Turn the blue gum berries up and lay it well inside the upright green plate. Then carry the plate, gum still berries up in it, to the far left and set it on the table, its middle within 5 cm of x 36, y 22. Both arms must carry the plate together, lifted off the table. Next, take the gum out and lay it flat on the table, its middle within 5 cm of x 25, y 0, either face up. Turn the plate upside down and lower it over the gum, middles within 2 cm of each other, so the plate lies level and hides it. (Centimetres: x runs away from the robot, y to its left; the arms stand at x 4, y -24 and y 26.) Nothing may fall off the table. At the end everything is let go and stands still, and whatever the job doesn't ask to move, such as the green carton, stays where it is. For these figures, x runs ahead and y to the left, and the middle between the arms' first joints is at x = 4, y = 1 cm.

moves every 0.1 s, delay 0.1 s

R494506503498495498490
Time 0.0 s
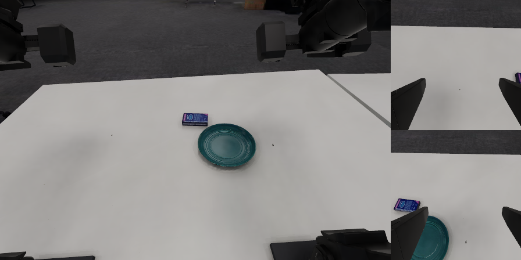C544 R547544353497566575600499505086 L419541346494565576600500509086

R487511506496491496490
R475522512492481492500
R466531516489474490500
R459537519488468489500
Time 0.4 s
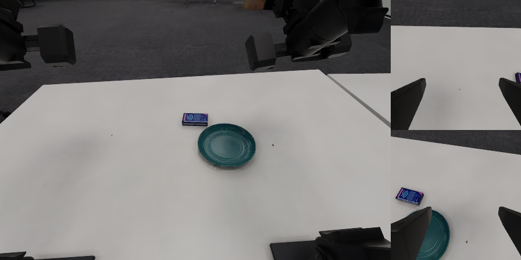C544 R538552357487574566595491529075 L419541346494565576600500509086

R457538520488467489500
R457539521488467490500
R457538520489467491500
R457539520490467494500
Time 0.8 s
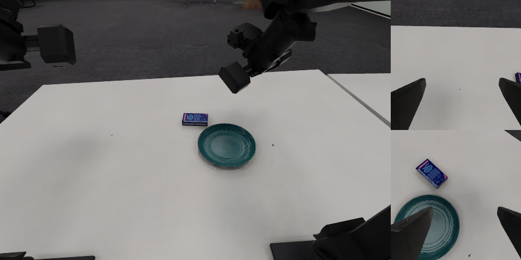C544 R524567364474585546575488565075 L419541346494565576600500509086

R457539520491467495500
R457539520491468497500
R458538520491468497500
R462535518493471499500
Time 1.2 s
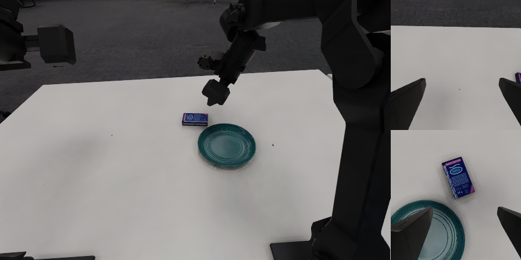C544 R504585372464592516533497594075 L419541346494565576600500509086

R467534515494476500500
R479525509496485501500
R489517505498492501500
R496507502
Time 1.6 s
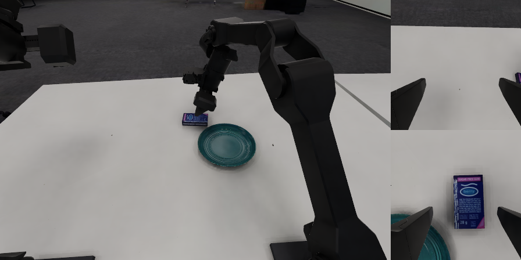C544 R495596376461592500509503600075 L419541346494565576600500509086

R498502501
hold
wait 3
R495503502
R491509505
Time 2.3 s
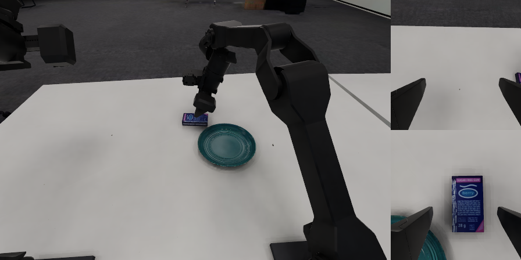C544 R495597376461592500509504600075 L419541346494565576600500509086

R486518507
R483525508
R485525506
R487523503
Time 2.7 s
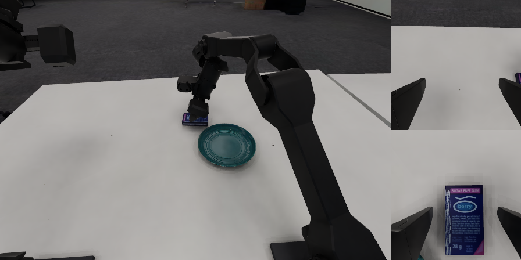C544 R489605379461592500508504600075 L419541346494565576600500509086

R493515501
R496509500
R499503500
hold
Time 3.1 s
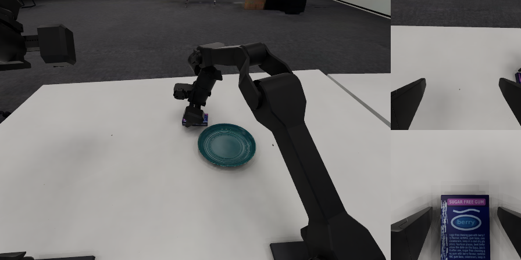C544 R487610379461592500508504600075 L419541346494565576600500509086

hold
hold
hold
R500500500500499499460 L500500500500500500490
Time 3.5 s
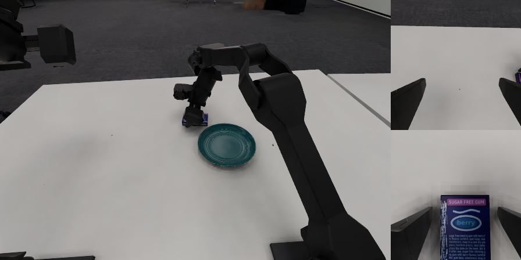C544 R487611379461592500508504600075 L419541346494565576600500509086

R500500500500499499460 L500500500500500500490
R500498501500500500474
R500498500500500500489
R499487500500503501490 L504502497501499496500
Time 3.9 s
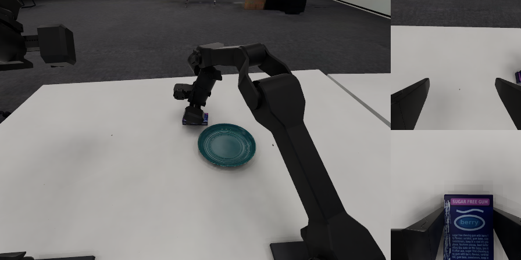C544 R487610379461592500508504600046 L419541346494565576600500509077

R499477500500505502490 L508503494502498493500
R499465495500516505490 L518507486505496485500
R499459490499525507490 L525510479507495478500
R498466479497534511490 L530513475507495472500
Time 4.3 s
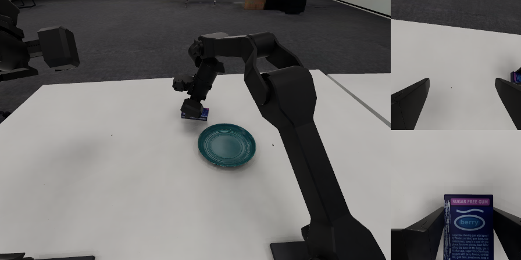C544 R487601378459591506523505597046 L423544342499562579598485513077

R497474470496537514490 L532514474507496470500
R498481463494538518490 L533514474505498469500
R498482461493537520490 L533514474504499469500
R498482462492535523490 L532513473501500469500
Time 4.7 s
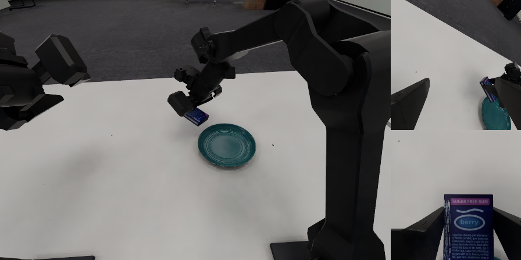C544 R486589364449581527570522568046 L438550330520550584580442515077

R498482462491534525490 L532513473500502469500
R497483462489531528490 L531513474498503469500
R497483462488529530490 L532513474496505470500
R498483462486525531490 L531513474494507471500
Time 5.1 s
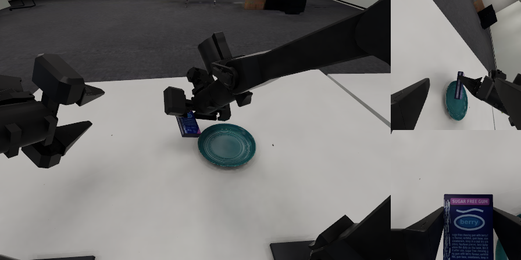C544 R486583351440568542580551532046 L449554321538539584554417515077

R498482462486523533490 L531512474494508471500
R498483463484520534490 L530513475492509472500
R497482462483516535490 L529512475490510474500
R498483464481513535490 L528512476489511476500
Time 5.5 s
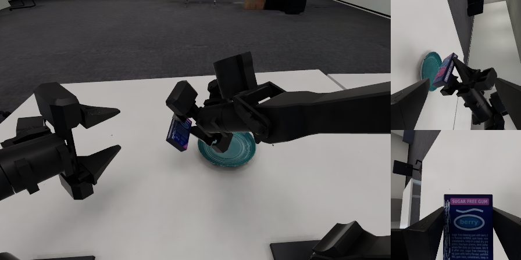C544 R485576336429547552553585495046 L461559311559527576519404520077

R498484466482510534490 L527511477489511477500
R498488475486506525490 L519508483491508483500
R499492483490503516490 L513505488494506489500
R499495493496501507490 L506501495497503495500
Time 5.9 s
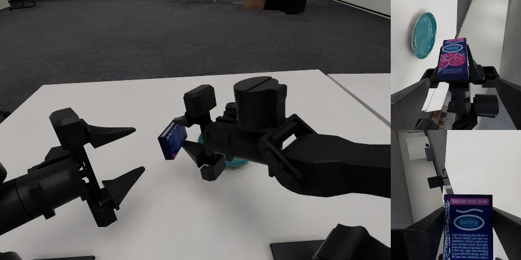C544 R484571324421529553514594470046 L471563304574518565496405532077

R499498498 L502501498
hold
R500498500
hold
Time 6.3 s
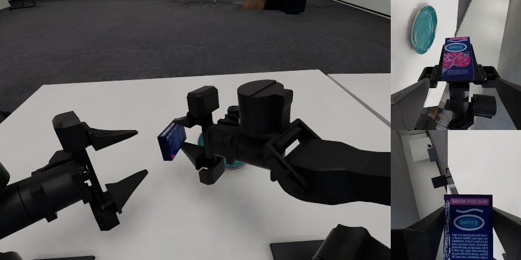C544 R484570323420527553510594467046 L472564303576517563493406533077

hold
R499498500
hold
hold
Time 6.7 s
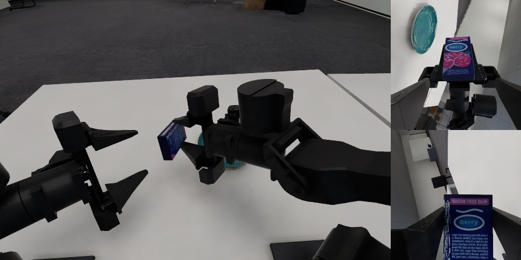C544 R484570323420527553510594468046 L472564303576517563493406533077

hold
L505501502
L510502505
L519504510
L524507515
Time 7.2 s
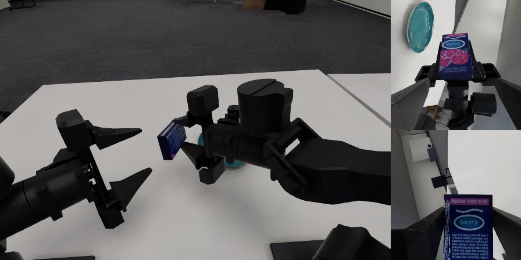C544 R484570323420527553510594468046 L474563304576515563493405531077

L524506516
L521504516
L514502511
L508500507
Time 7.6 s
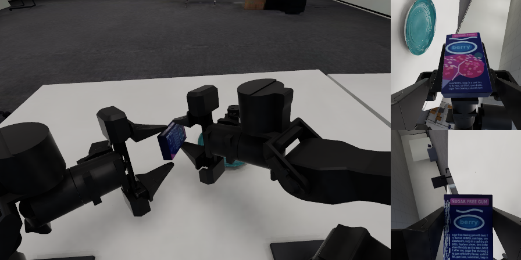C544 R484570323420527553510594468046 L483567310576517562494406533077

L503501503
hold
hold
hold
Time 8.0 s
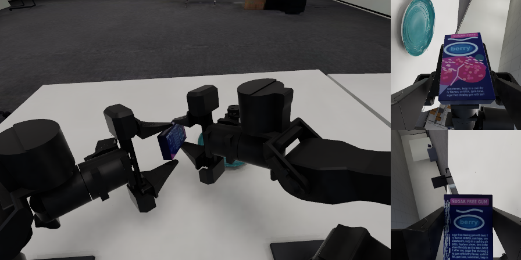C544 R484570323420527553510594468046 L485567311576517563494406533077

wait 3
L501500500500499500460
L500500500500499500460
L500500500500500500473
L500500500500500500488
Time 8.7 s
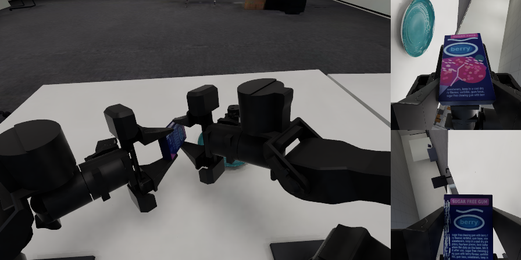C544 R484570323420527554510594467046 L485567311576517563494406533047

L500500500500500500488
L500500500500500500488
hold
hold
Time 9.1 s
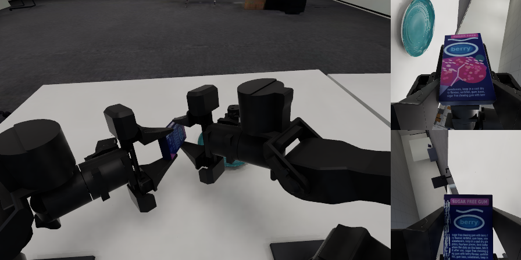C544 R484570323420527554510594468046 L485567311576517563494406533047

R500501500500501500523
R500501500500500500523
R505498497500500500517
R510497494 L500500500
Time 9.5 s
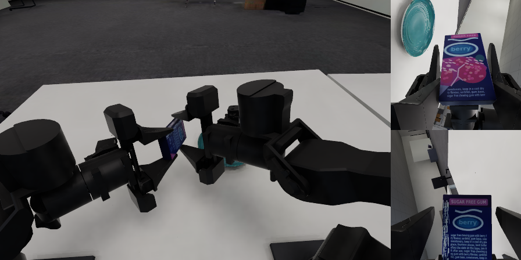C544 R485570323420527554510594468070 L485567311576517563494406533047

R523497488501501497500 L499500500502500503490
R534498485502502493500 L498502500504501505490
R546504488504504483500 L506505508511503515490
R554509493506506475500 L514509515517505523490
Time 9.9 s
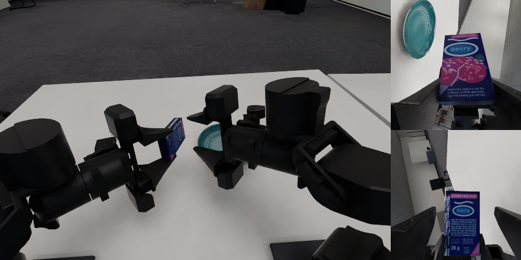C544 R495568318423531556516594470068 L485568311575520563500404530047

R560513497505506469500 L522512522521507530490
R563515501504506467500 L525515527523508534490
R564516501500506467500 L527515530524511535490
R564517501497506469500 L528516529523513535490
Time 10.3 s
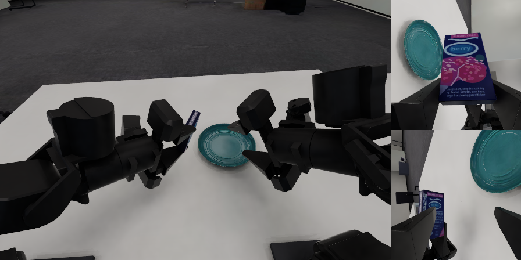C544 R519574318446555563551581472068 L493573320571533562542409500047

R561516500494504473500 L527518529523514535490
R559516500491503476500 L527520527522515535490
R543512500492502483500 L525522527521517534490
R529507501495501489500 L524524526520519534490
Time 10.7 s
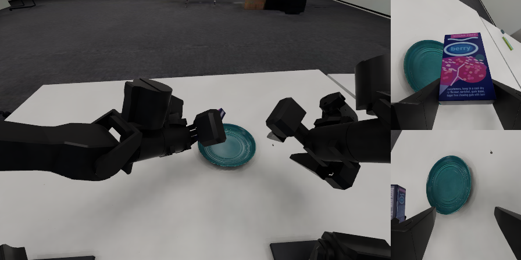C544 R543580318472575560575556464068 L503581331564549559575444464047

R514503501497501496500 L523523525519520532490
R505501500 L522522524518520531490
L516516518513515522490
L510510512508510515490
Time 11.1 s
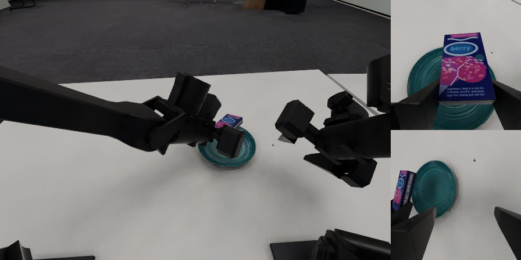C544 R548581318477579557578550462068 L512590341556562555575490434047

L505505506503505507490
L502501503502502503490
hold
hold
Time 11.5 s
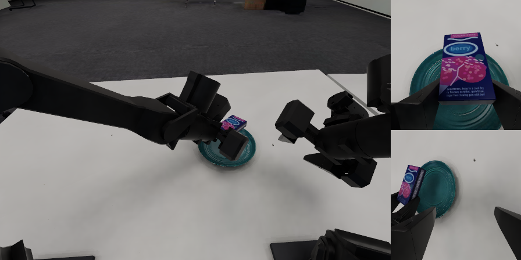C544 R548581318477579557578550462068 L514592343554564554570501429047

hold
hold
L500508500
L499514501500499499490
L500526501
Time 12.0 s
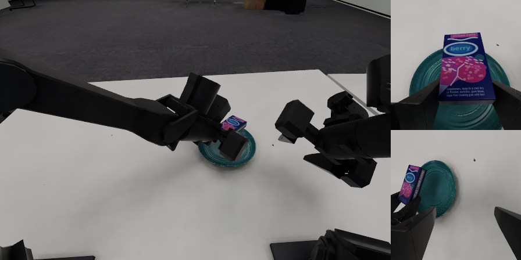C544 R548581318477579557578550462068 L514595343554564554570501429047

L499533502501500498490
L500532501
L500526501
L500516500
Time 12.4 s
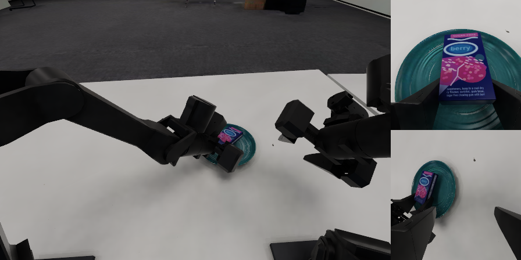C544 R548581318477579557578550462068 L513606344555563555571500430047

L500509499
L501503499
hold
hold
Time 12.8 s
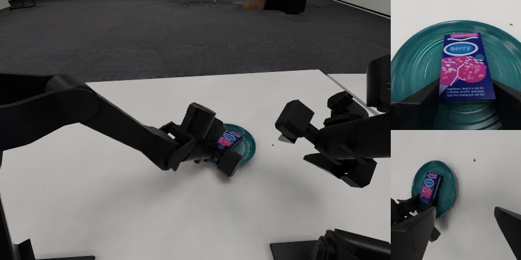C544 R548581318477579557578550462068 L513609344555563555571500429047

hold
hold
L500500501500500500520
L500500500500500500520
L499494498500500500515
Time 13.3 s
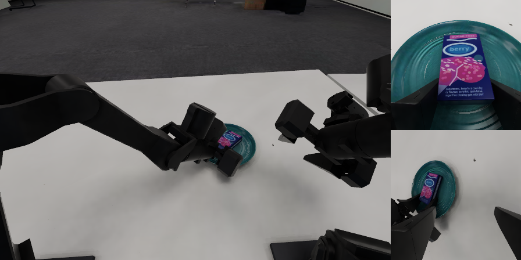C544 R548581318477579557578550462068 L514609344555563555571500429060

L497489498
R499501501 L492477497495497498500
R499502502 L486470496490494496500
R495509506500501501500 L479468499482487492500
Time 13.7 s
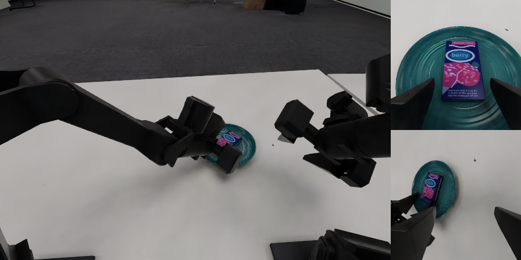C544 R548581318477579557578550462068 L511603342555564554572496431065

R492515510499502503500 L473472502475483490500
R488521513498503504500 L469483503470479488500
R487523516498504505500 L467493503469477487500
R486525516498505505500 L468506501471477488500
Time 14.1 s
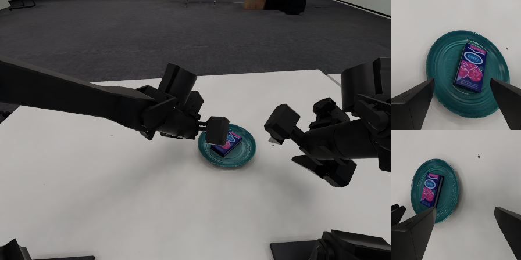C544 R543589323475579556574553458068 L499594343552575542585462464065

R488524516499506505500 L470512500473477488500
R491517512499504503500 L478513499480483491500
R494512507499503502500 L485509499486488494500
R497506503 L493505500493495498500
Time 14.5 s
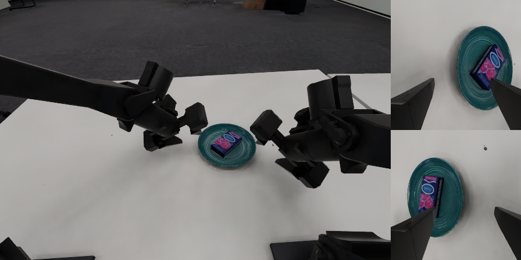C544 R540595327475578557569556453068 L490597343552579534584446498065

R499503500 L497502500
hold
hold
hold
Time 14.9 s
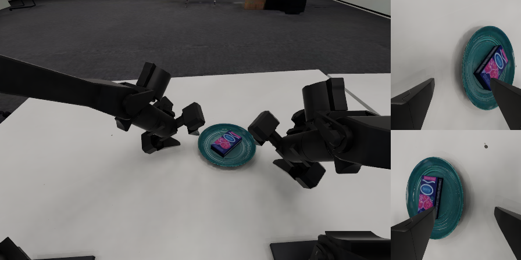C544 R539596328475579557568556452068 L489598343551579532583445503065

R499503501500500500460 L502502501501500500460
R498506503500500500460 L504504502501500500460
R496512506500500500469 L508510503500500500470
R495517509500500500490 L510515503499500500492
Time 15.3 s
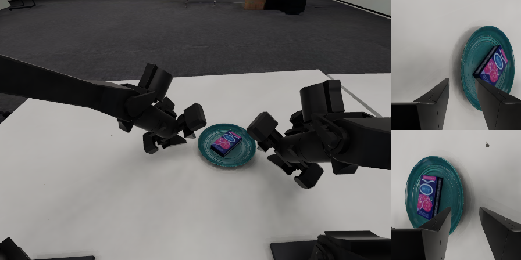C544 R538598329475579557568556453023 L490599343551579533583445502021

R494519511500500500509 L512516505500500500509
R494519511 L513516506
R495516510 L511514506
R495514510 L509513506
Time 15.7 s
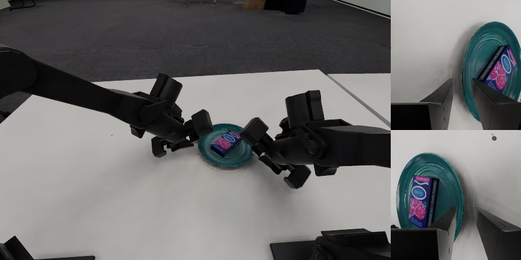C544 R536605333475579557568556453021 L495606345551579533583445502021

R497509507 L505508504
R499506504 L503505503
R500503501 L502502502
hold
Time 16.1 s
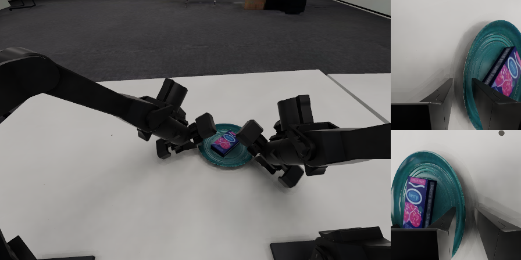C544 R535609335476579557569555453021 L496609346551579533584445502021

hold
hold
hold
R500500500500500501479 L500499500500500500478
R500500500500500501479 L500500500500500500478
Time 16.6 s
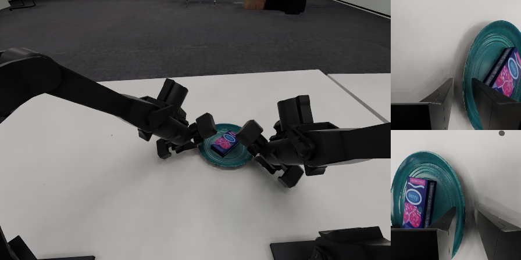C544 R535609335475578557568556453015 L497609346552579533583445502015

R500496500500500500492 L499497500500500500491
R500495499 L499494500500500500495
R498486500 L497486499500499500495
R497480501 L495478500500498500495
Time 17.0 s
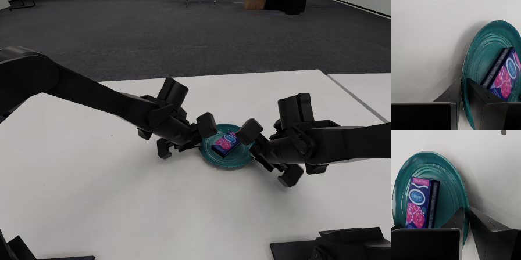C544 R534607335474579556568556453004 L497608346552579532583444502005

R489475502501497500496 L486475497500496500495
R482474503500494500496 L479475496500494500495
R471479504500490500496 L467481491500491500495
R463485504500488500496 L458487488500488500495
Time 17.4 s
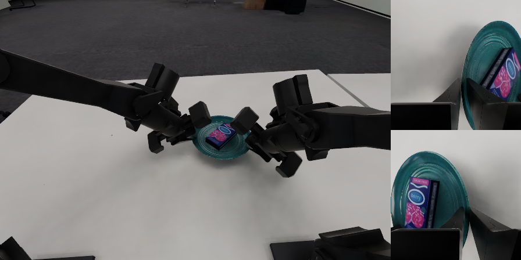C544 R527597336470579554572556458004 L489597344550579536583444508005

R455492505501486500496 L451495486500486500495
R452496506501485500496 L449498486500485500495
R451498506500485500496 L448500486500484500495
R450498507500485500496 L448500485500484500495
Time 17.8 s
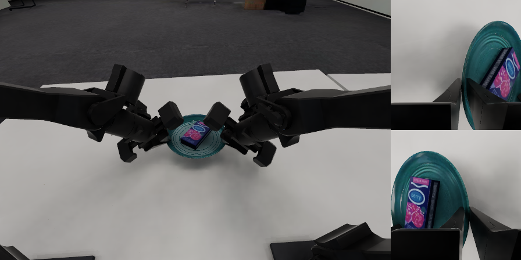C544 R511595337461579548578556472004 L472595339543579544580444523005

R449499507500485500496 L448500485501484501495
R449499507501485500496 L448501485500484501495
R448499507500485500496 L450501486500485500496
R447498507500485500496 L450501486500485500496
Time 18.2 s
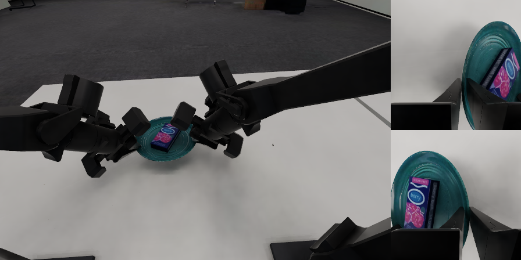C544 R488595340451579537582556491004 L450595332531579553572444542005

R447498508500485500496 L451500486500484501496
R447499508500485500496 L451500486500484501496
R448501507500485500496 L454503487500485500496
R449503507501486500496 L455505488500486500496
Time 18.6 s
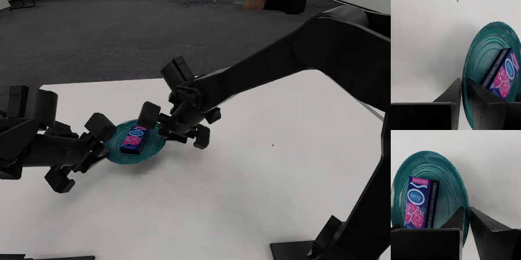C544 R469595342445579527583556506004 L433595327520579558563444554004

R457510506501488500496 L463511490500488500496
R464516505500490500496 L469516492500490500496
R477521504500493500496 L479521494500493500496
R485523503500496500496 L486523497501496501496
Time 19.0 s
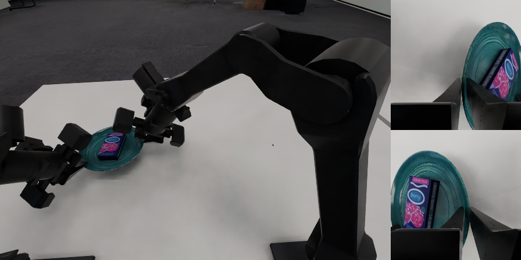C544 R451602343441579517581556520004 L418601323510579561552444564004

R494520502 L494520499
R498515502 L497515500
R501509502 L499509500
R501506501 L499506500
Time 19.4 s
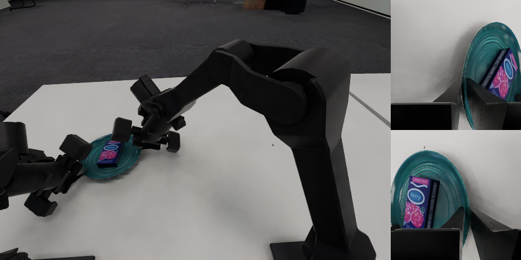C544 R449608344441579517580556521004 L417608322509578562552444564004

R501503501 L500502500
R502502501
R502502501
R501502500
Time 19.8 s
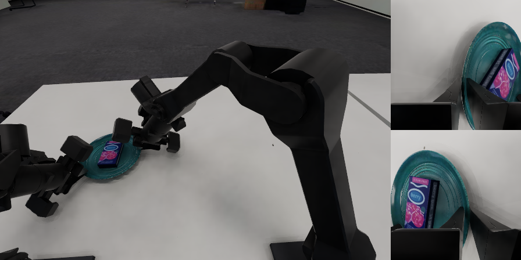C544 R449608344440578517580557521004 L417608323508578562552444564004

hold
R501502500
R501502500
hold
R501502500
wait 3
R502499500500500500540 L499499498500500500540
R503497499500500500540 L499497497500500500540
R512488497501500500540 L499490491499500500540
R517477495501500500540 L499482486500500500540
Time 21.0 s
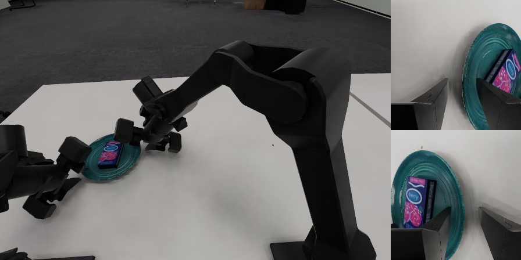C544 R452607343441579517580556521050 L416607321507579561552445565051

R531469494503500499536 L501476487500504503525
R538459494507500499524 L504473490499508506514
R547458494510501497500 L511473501497517513500
R551460495512502496500 L515475511496524518500
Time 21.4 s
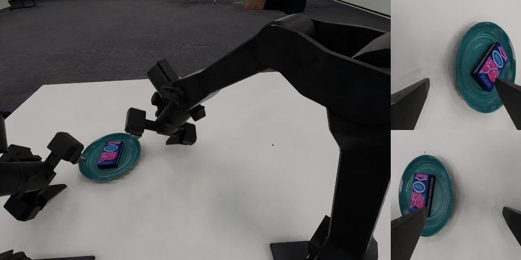C544 R467594342444579523582552524087 L418597317508581558563451560076

R557465496513503494500 L519480518496529522500
R559469495513503494500 L520484520496530524500
R563473495513504492500 L521491522497530526500
R565477495514505491500 L521496522497530526500
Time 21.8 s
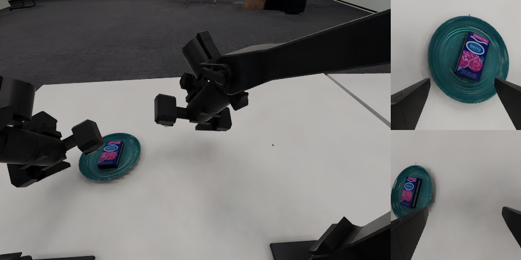C544 R491581340452579539588539528086 L425591324503587550594480528075

R567479495513507490500 L517500517497522519500
R568479495513509490500 L512499512499515513500
R568478495511511488500 L505500506500506506500
R568479495510511487500 L502499503
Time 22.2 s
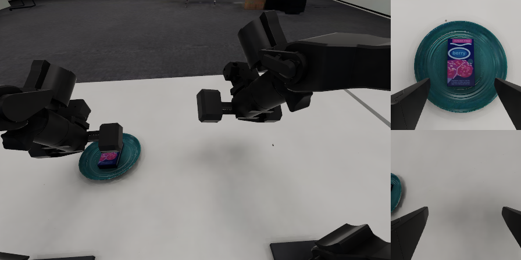C544 R515575339467577555594523524086 L430591329497588548600500506075

R565479496509512487500
R562481495508512487500
R546485496506509490500
R531489498504507494500
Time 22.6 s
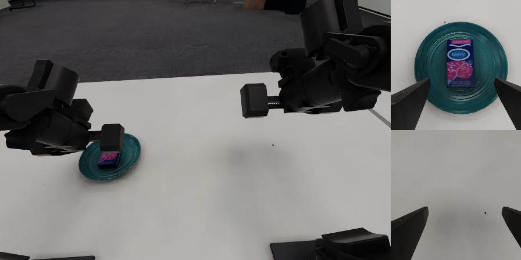C544 R543567337494574567600502508086 L430591330496588548600501505075

R513493499502503498500
R503495500
R498496500
R499497501
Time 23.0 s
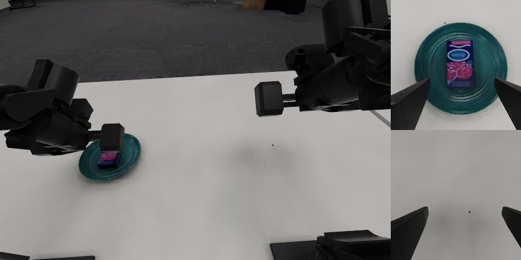C544 R546566337497574568600500505086 L430591330496588548600501505075

R499497501
R499497501
R499497500
R499498500
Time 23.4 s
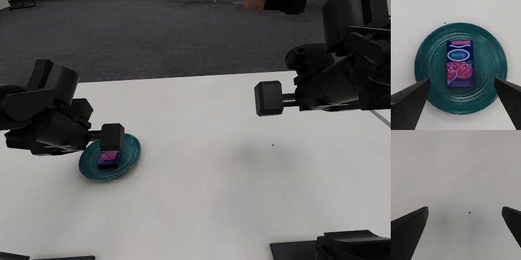C544 R547566337497573568600500505086 L430591330496588548600501505075

hold
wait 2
L500505502
L500509505
L499519510500499500500
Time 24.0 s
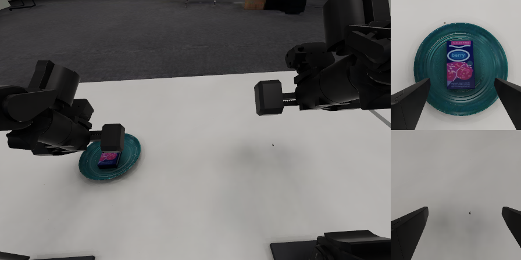C544 R546565337496573568600500505086 L430592330496588548600501505075

L499526514
L499529515500498500500
L500528514
L499522512
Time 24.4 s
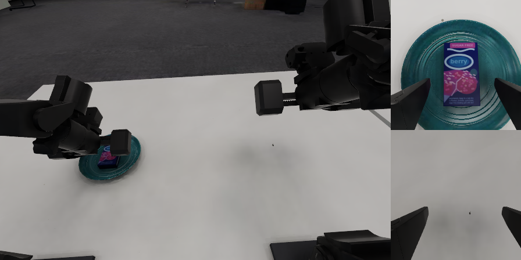C544 R546565337496573568600500505086 L430602336496588548600501507075

L499517510
L500510506
L500506503
L500502501
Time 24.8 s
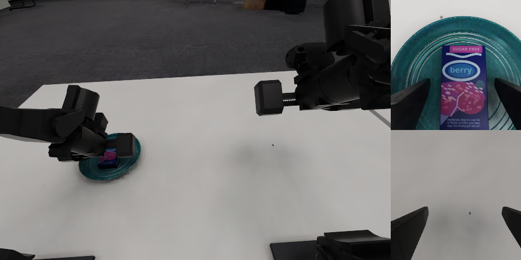C544 R546565337496573568600500505086 L429608339495588548600501508075

hold
hold
hold
L500500500500500500460
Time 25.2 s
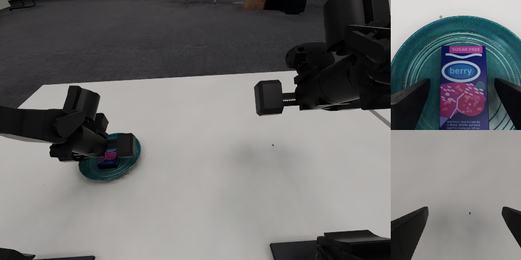C544 R546565337496573568600500505086 L429608339495588548600501508075

L500500499499500500460
L500499500500500500474
L500498500500500500489
L503489499500501500489
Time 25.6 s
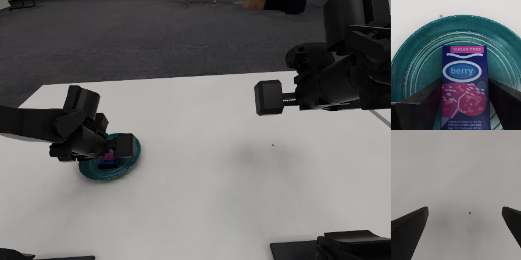C544 R546565337496573568600500505086 L429608339495588547600501508046

L504480498500502500489
L517474494500506500490
L529472488500510500490
L544480481500517500490
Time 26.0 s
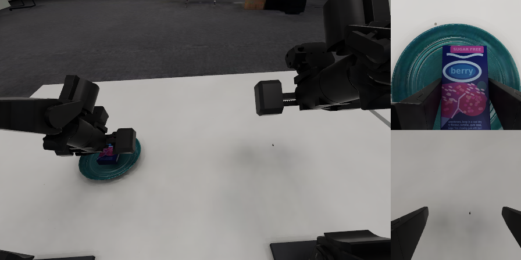C544 R546565337496573568600500505086 L434601337498588547600501502046

L553489476500520500490
L559497473500523500490
L559500472501523500490
L559502472500523500490
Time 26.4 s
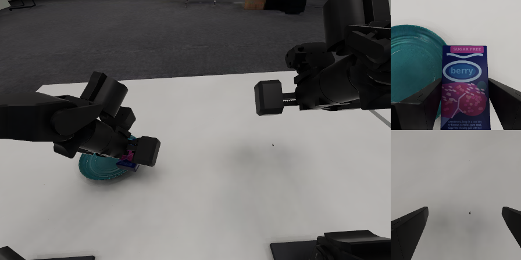C544 R546565337496573568600500505086 L455597328512588546596501473046

L560502472500523500490
L554505476500520500490
L550509478500518499490
L537517484500513500490
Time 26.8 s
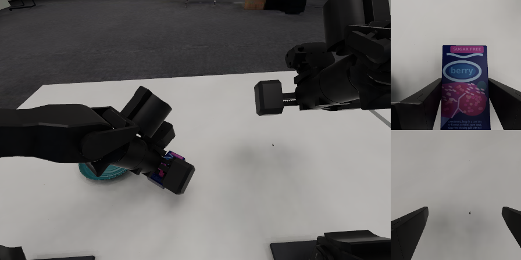C544 R546565337496573568600500505086 L478599318525588540584501445046

L526522489500509500490
L513522494500505500490
L505520497
L501513499
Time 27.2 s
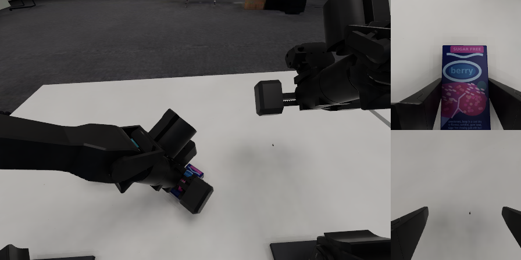C544 R546565337496573568600500505086 L487607314530588537577501436046

L501508500
L500503501
hold
hold
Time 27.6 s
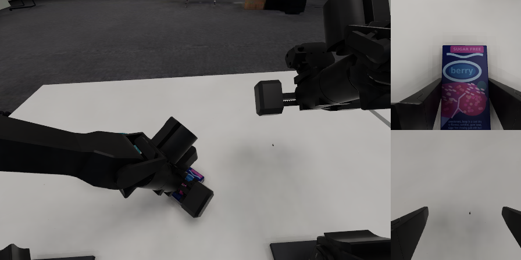C544 R546565337496573568600500505086 L487610314530588537577501436046

hold
hold
L500499500500500500520
L500499500500500500520
L500493500500499500515
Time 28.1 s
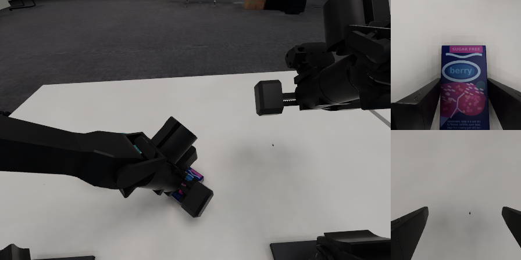C544 R546565337496573568600500505086 L487610314530588537577501436068

L501485500
L493476500498492496500
L485470499495486492500
L467476498491475488500
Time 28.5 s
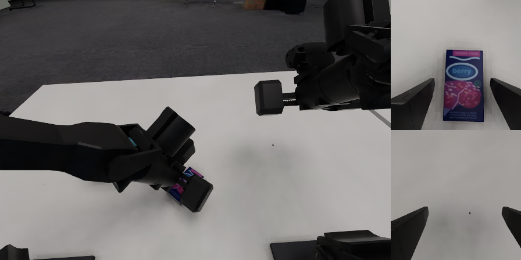C544 R546565337496573568600500505086 L485603314530588538581498441065

L455484497489468485500
L446493496488463483500
L445495496489462483500
L447497495491462483500
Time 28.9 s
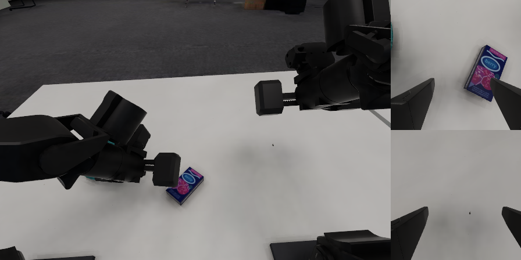C544 R546565337496573568600500505086 L467597313530586540595474485065

L449496496492462483500
L452497497493461483500
L453499497493461483500
L455503497495461484500
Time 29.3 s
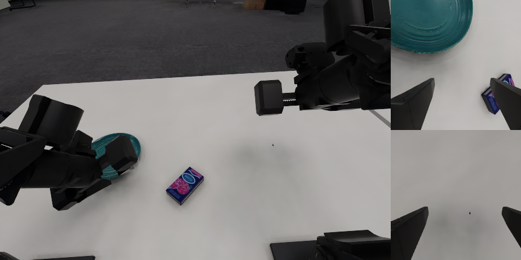C544 R546565337496573568600500505086 L447595311527584547580453538065

L457506497496461484500
L460508497497463484500
L462508498498464484500
L472507498499474489500
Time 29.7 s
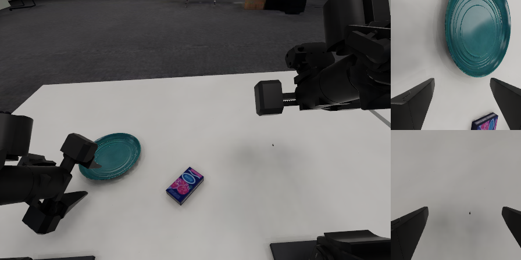C544 R546565337496573568600500505086 L429598310516581556531442575065

L482504499500482493500
L492502499500492496500
L497502499
hold
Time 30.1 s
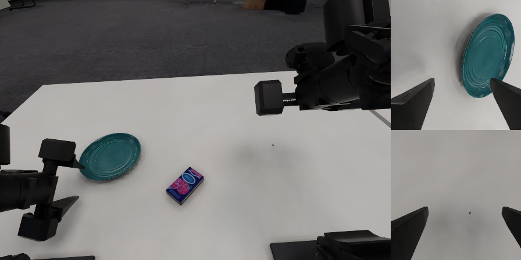C544 R546565337496573568600500505086 L424599309512580558515441579065

hold
hold
L501503501500500500460
L502505504500500500460
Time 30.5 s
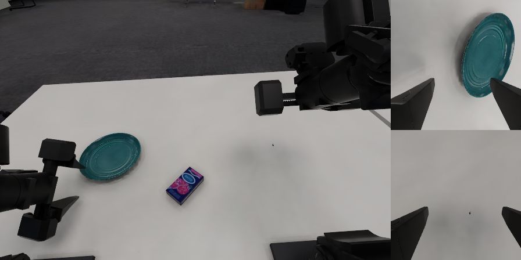C544 R546565337496573568600500505086 L424599309512580558515441579058

L503510508500500500469
L503514511500500500490
L503516512500500500508
L503516512
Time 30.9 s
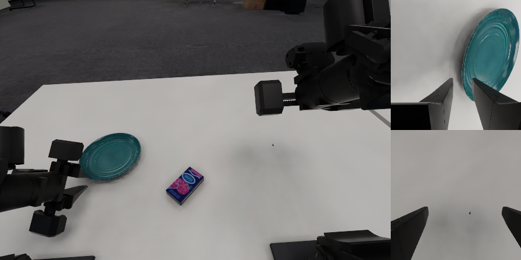C544 R546565337496573568600500505086 L426603313513580558516440579021

L503515511
L502513510
L501509506
L501505503
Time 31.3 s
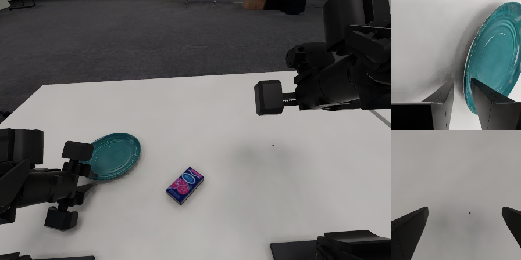C544 R546565337496573568600500505086 L427609317513580558516440579019

L500503501
L500501500
hold
hold
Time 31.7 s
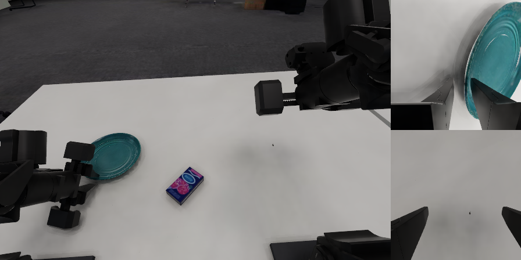C544 R546565337496573568600500505086 L427610317512580558515441579019

hold
hold
L500500500500500500480
L500500500500501501480
L500496500502500501493
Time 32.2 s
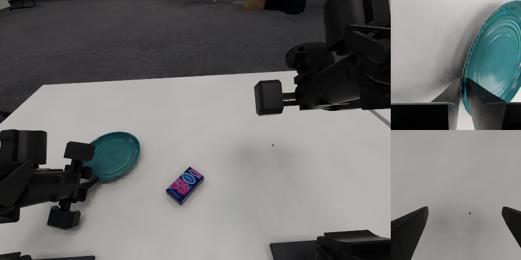C544 R546565337496573568600500505086 L427609318512580559516440579005

L500493500503500500500
L500485500506501501500
L501479501509503503500
L506471501512508507497
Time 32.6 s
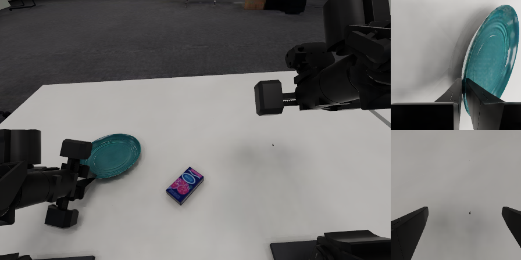C544 R546565337496573568600500505086 L427606317512577563517436575003

L508465501513512510497
L514462500514519515497
L518462500514523519497
L523464500515528523497
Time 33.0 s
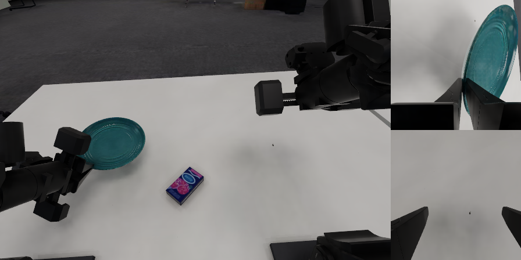C544 R546565337496573568600500505086 L431592318515567573541429557003

L525466499515530525497
L528469499516531526497
L528470499517531527497
L527475499518530527497
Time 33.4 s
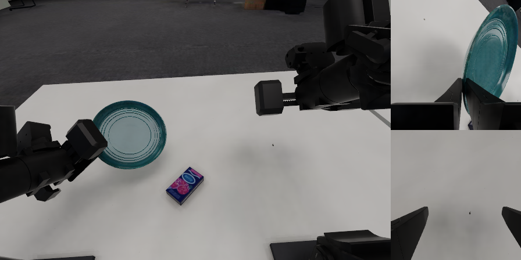C544 R546565337496573568600500505086 L441580318526558577580442517003

L526479499518529527497
L527484499519529528497
L526487499519528529497
L526489499520527528497
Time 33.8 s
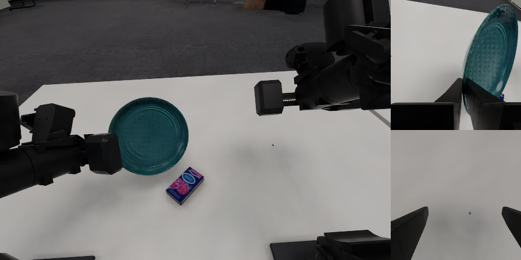C544 R546565337496573568600500505086 L452572318538551577593479469003

L525489499521527528498
L526489499523527528498
L526489499524526528498
L527489499525525526498
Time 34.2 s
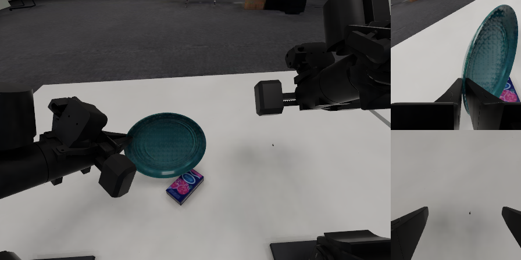C544 R546565337496573568600500505086 L463568317550546574568532434002

L527491499526524526498
L529493498527523526498
L530496498528523526498
L532499498529523525498
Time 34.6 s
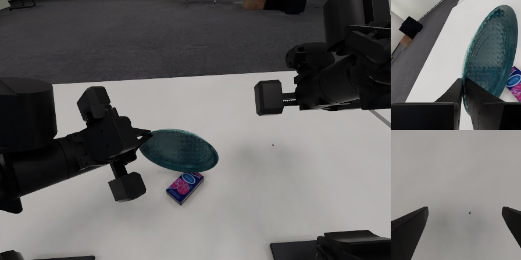C544 R546565337496573568600500505086 L473566317558540571532569435002

L533501499530522525498
L530502498528519521498
L526501498525516518498
L518501499517510513498
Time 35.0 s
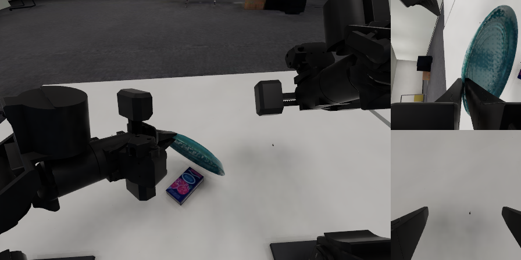C544 R546565337496573568600500505086 L487567316568533566486593467002

L513500500512507509498
L506499501506503504498
L502499500
hold
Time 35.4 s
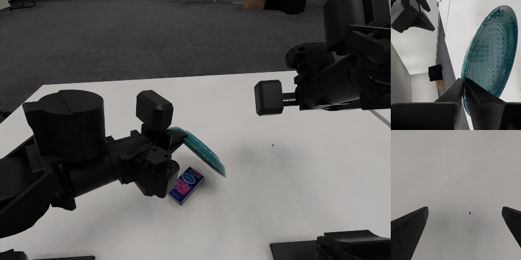C544 R546565337496573568600500505086 L490567316569532565476595479002

hold
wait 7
L500503500500500499498
L500506500501500498498
L499511499502500497498
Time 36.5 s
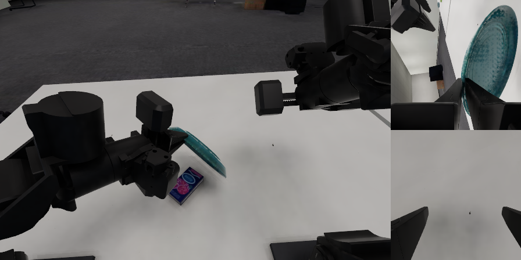C544 R546565337496573568600500505086 L490567316569531565477595479002

L498516498502501497498
L498515499
L499512500
L500508500
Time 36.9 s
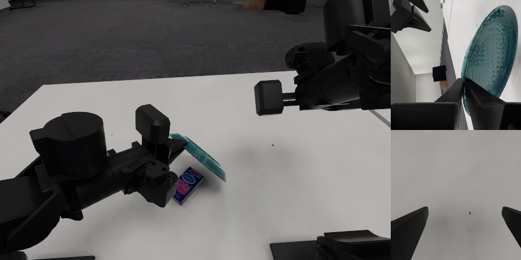C544 R546565337496573568600500505086 L489572316571527565480596481002

L500506500
L500503500
hold
hold
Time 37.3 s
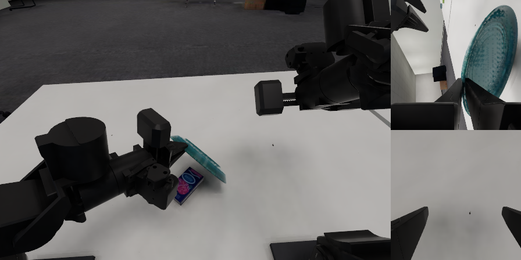C544 R546565337496573568600500505086 L490574316571527565480596482002

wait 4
L498499498499500501540
L496497497497500503540
L494497495495500505540
L492500493494500507539
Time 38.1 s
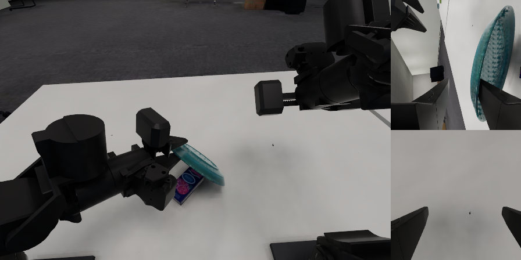C544 R546565337496573568600500505086 L488573314570532564476595478049

L490505491492500509521
L489509490491499510510
L489514490490499511500
L490518490490500512500
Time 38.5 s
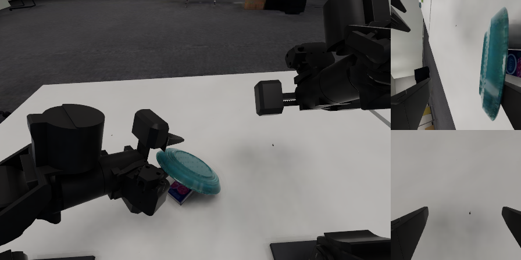C544 R546565337496573568600500505086 L484577310564550559464587466069

L490524491489500512500
L490528491489500512500
L491531492489500512500
L492532494490500512500
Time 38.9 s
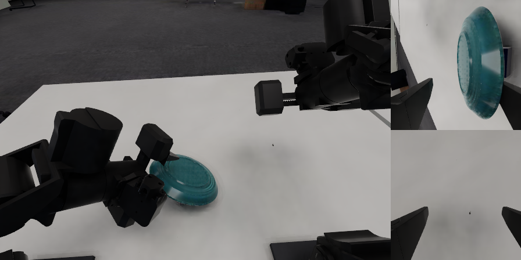C544 R546565337496573568600500505086 L480588306553568550450573454069

L494530495491500511500
L496527496491500510500
L497524498492500508500
L498523498493500507500
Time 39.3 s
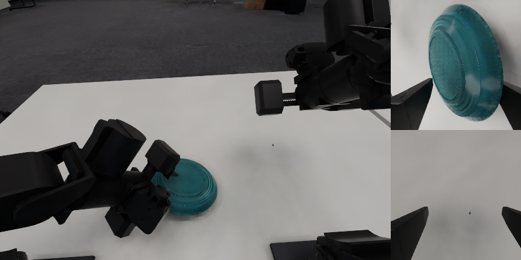C544 R546565337496573568600500505086 L478598305544580541441560446069

L499517499495500505500
L500513500497500504500
L500507501
L500505500
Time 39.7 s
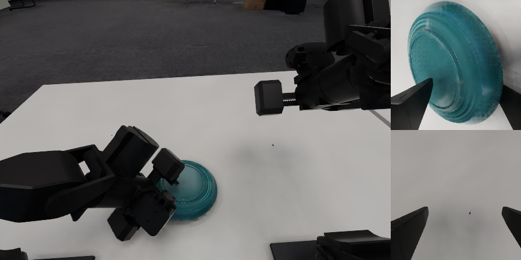C544 R546565337496573568600500505086 L477605304538585536438552442069

hold
hold
hold
hold
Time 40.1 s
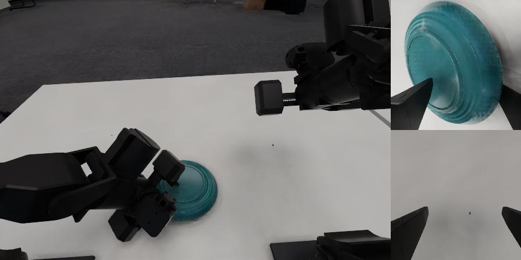C544 R546565337496573568600500505086 L477606304538585536437552442069

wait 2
L499499499
L498499499
L497499497
L495500495
L494499494
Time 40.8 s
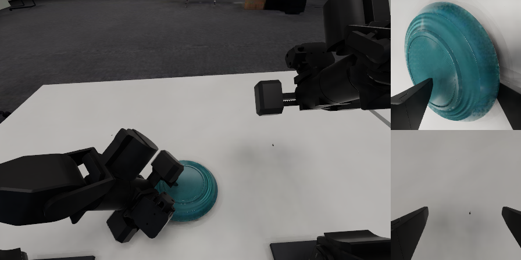C544 R546565337496573568600500505086 L476606303538585536438552442069

L493499493
L492494493
L491488492
L487473495498495497500
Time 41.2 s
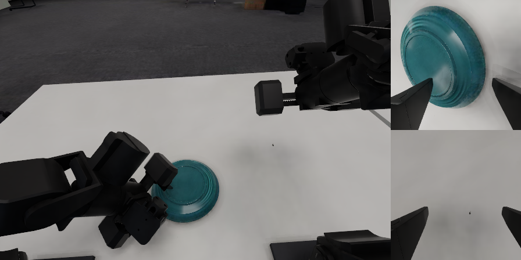C544 R546565337496573568600500505086 L473604300538585536438552442069

L484461498495489494500
L475451503491477488500
L467446507487468483500
L471456507489471484500
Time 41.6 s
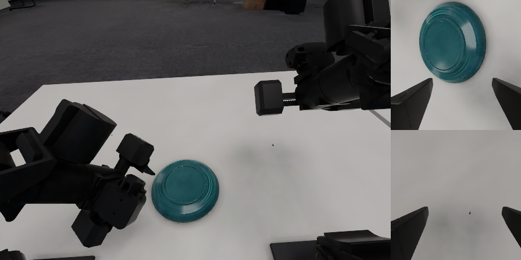C544 R546565337496573568600500505086 L463585301539584538465552422069

L478466506492478487500
L490484502496489494500
L497494501499496498500
hold
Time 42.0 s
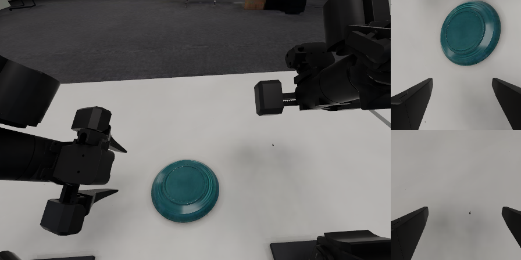C544 R546565337496573568600500505086 L458577303541582541487549414069

hold
hold
hold
hold
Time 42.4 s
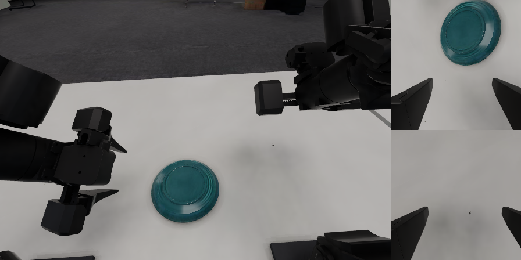C544 R546565337496573568600500505086 L458577303540582541487549414069

hold
hold
hold
hold
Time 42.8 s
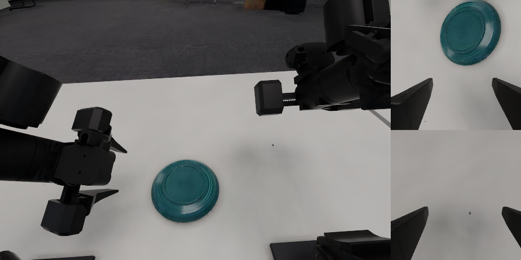C544 R546565337496573568600500505086 L458577303541582541487549414069

hold
hold
hold
hold
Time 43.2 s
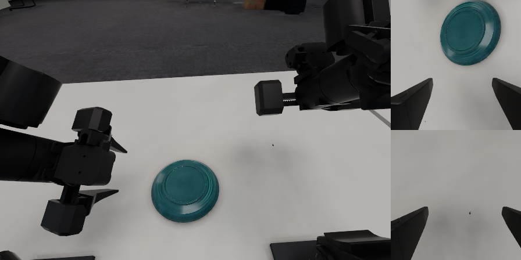C544 R546565337496573568600500505086 L458577303541582541487549414069

done
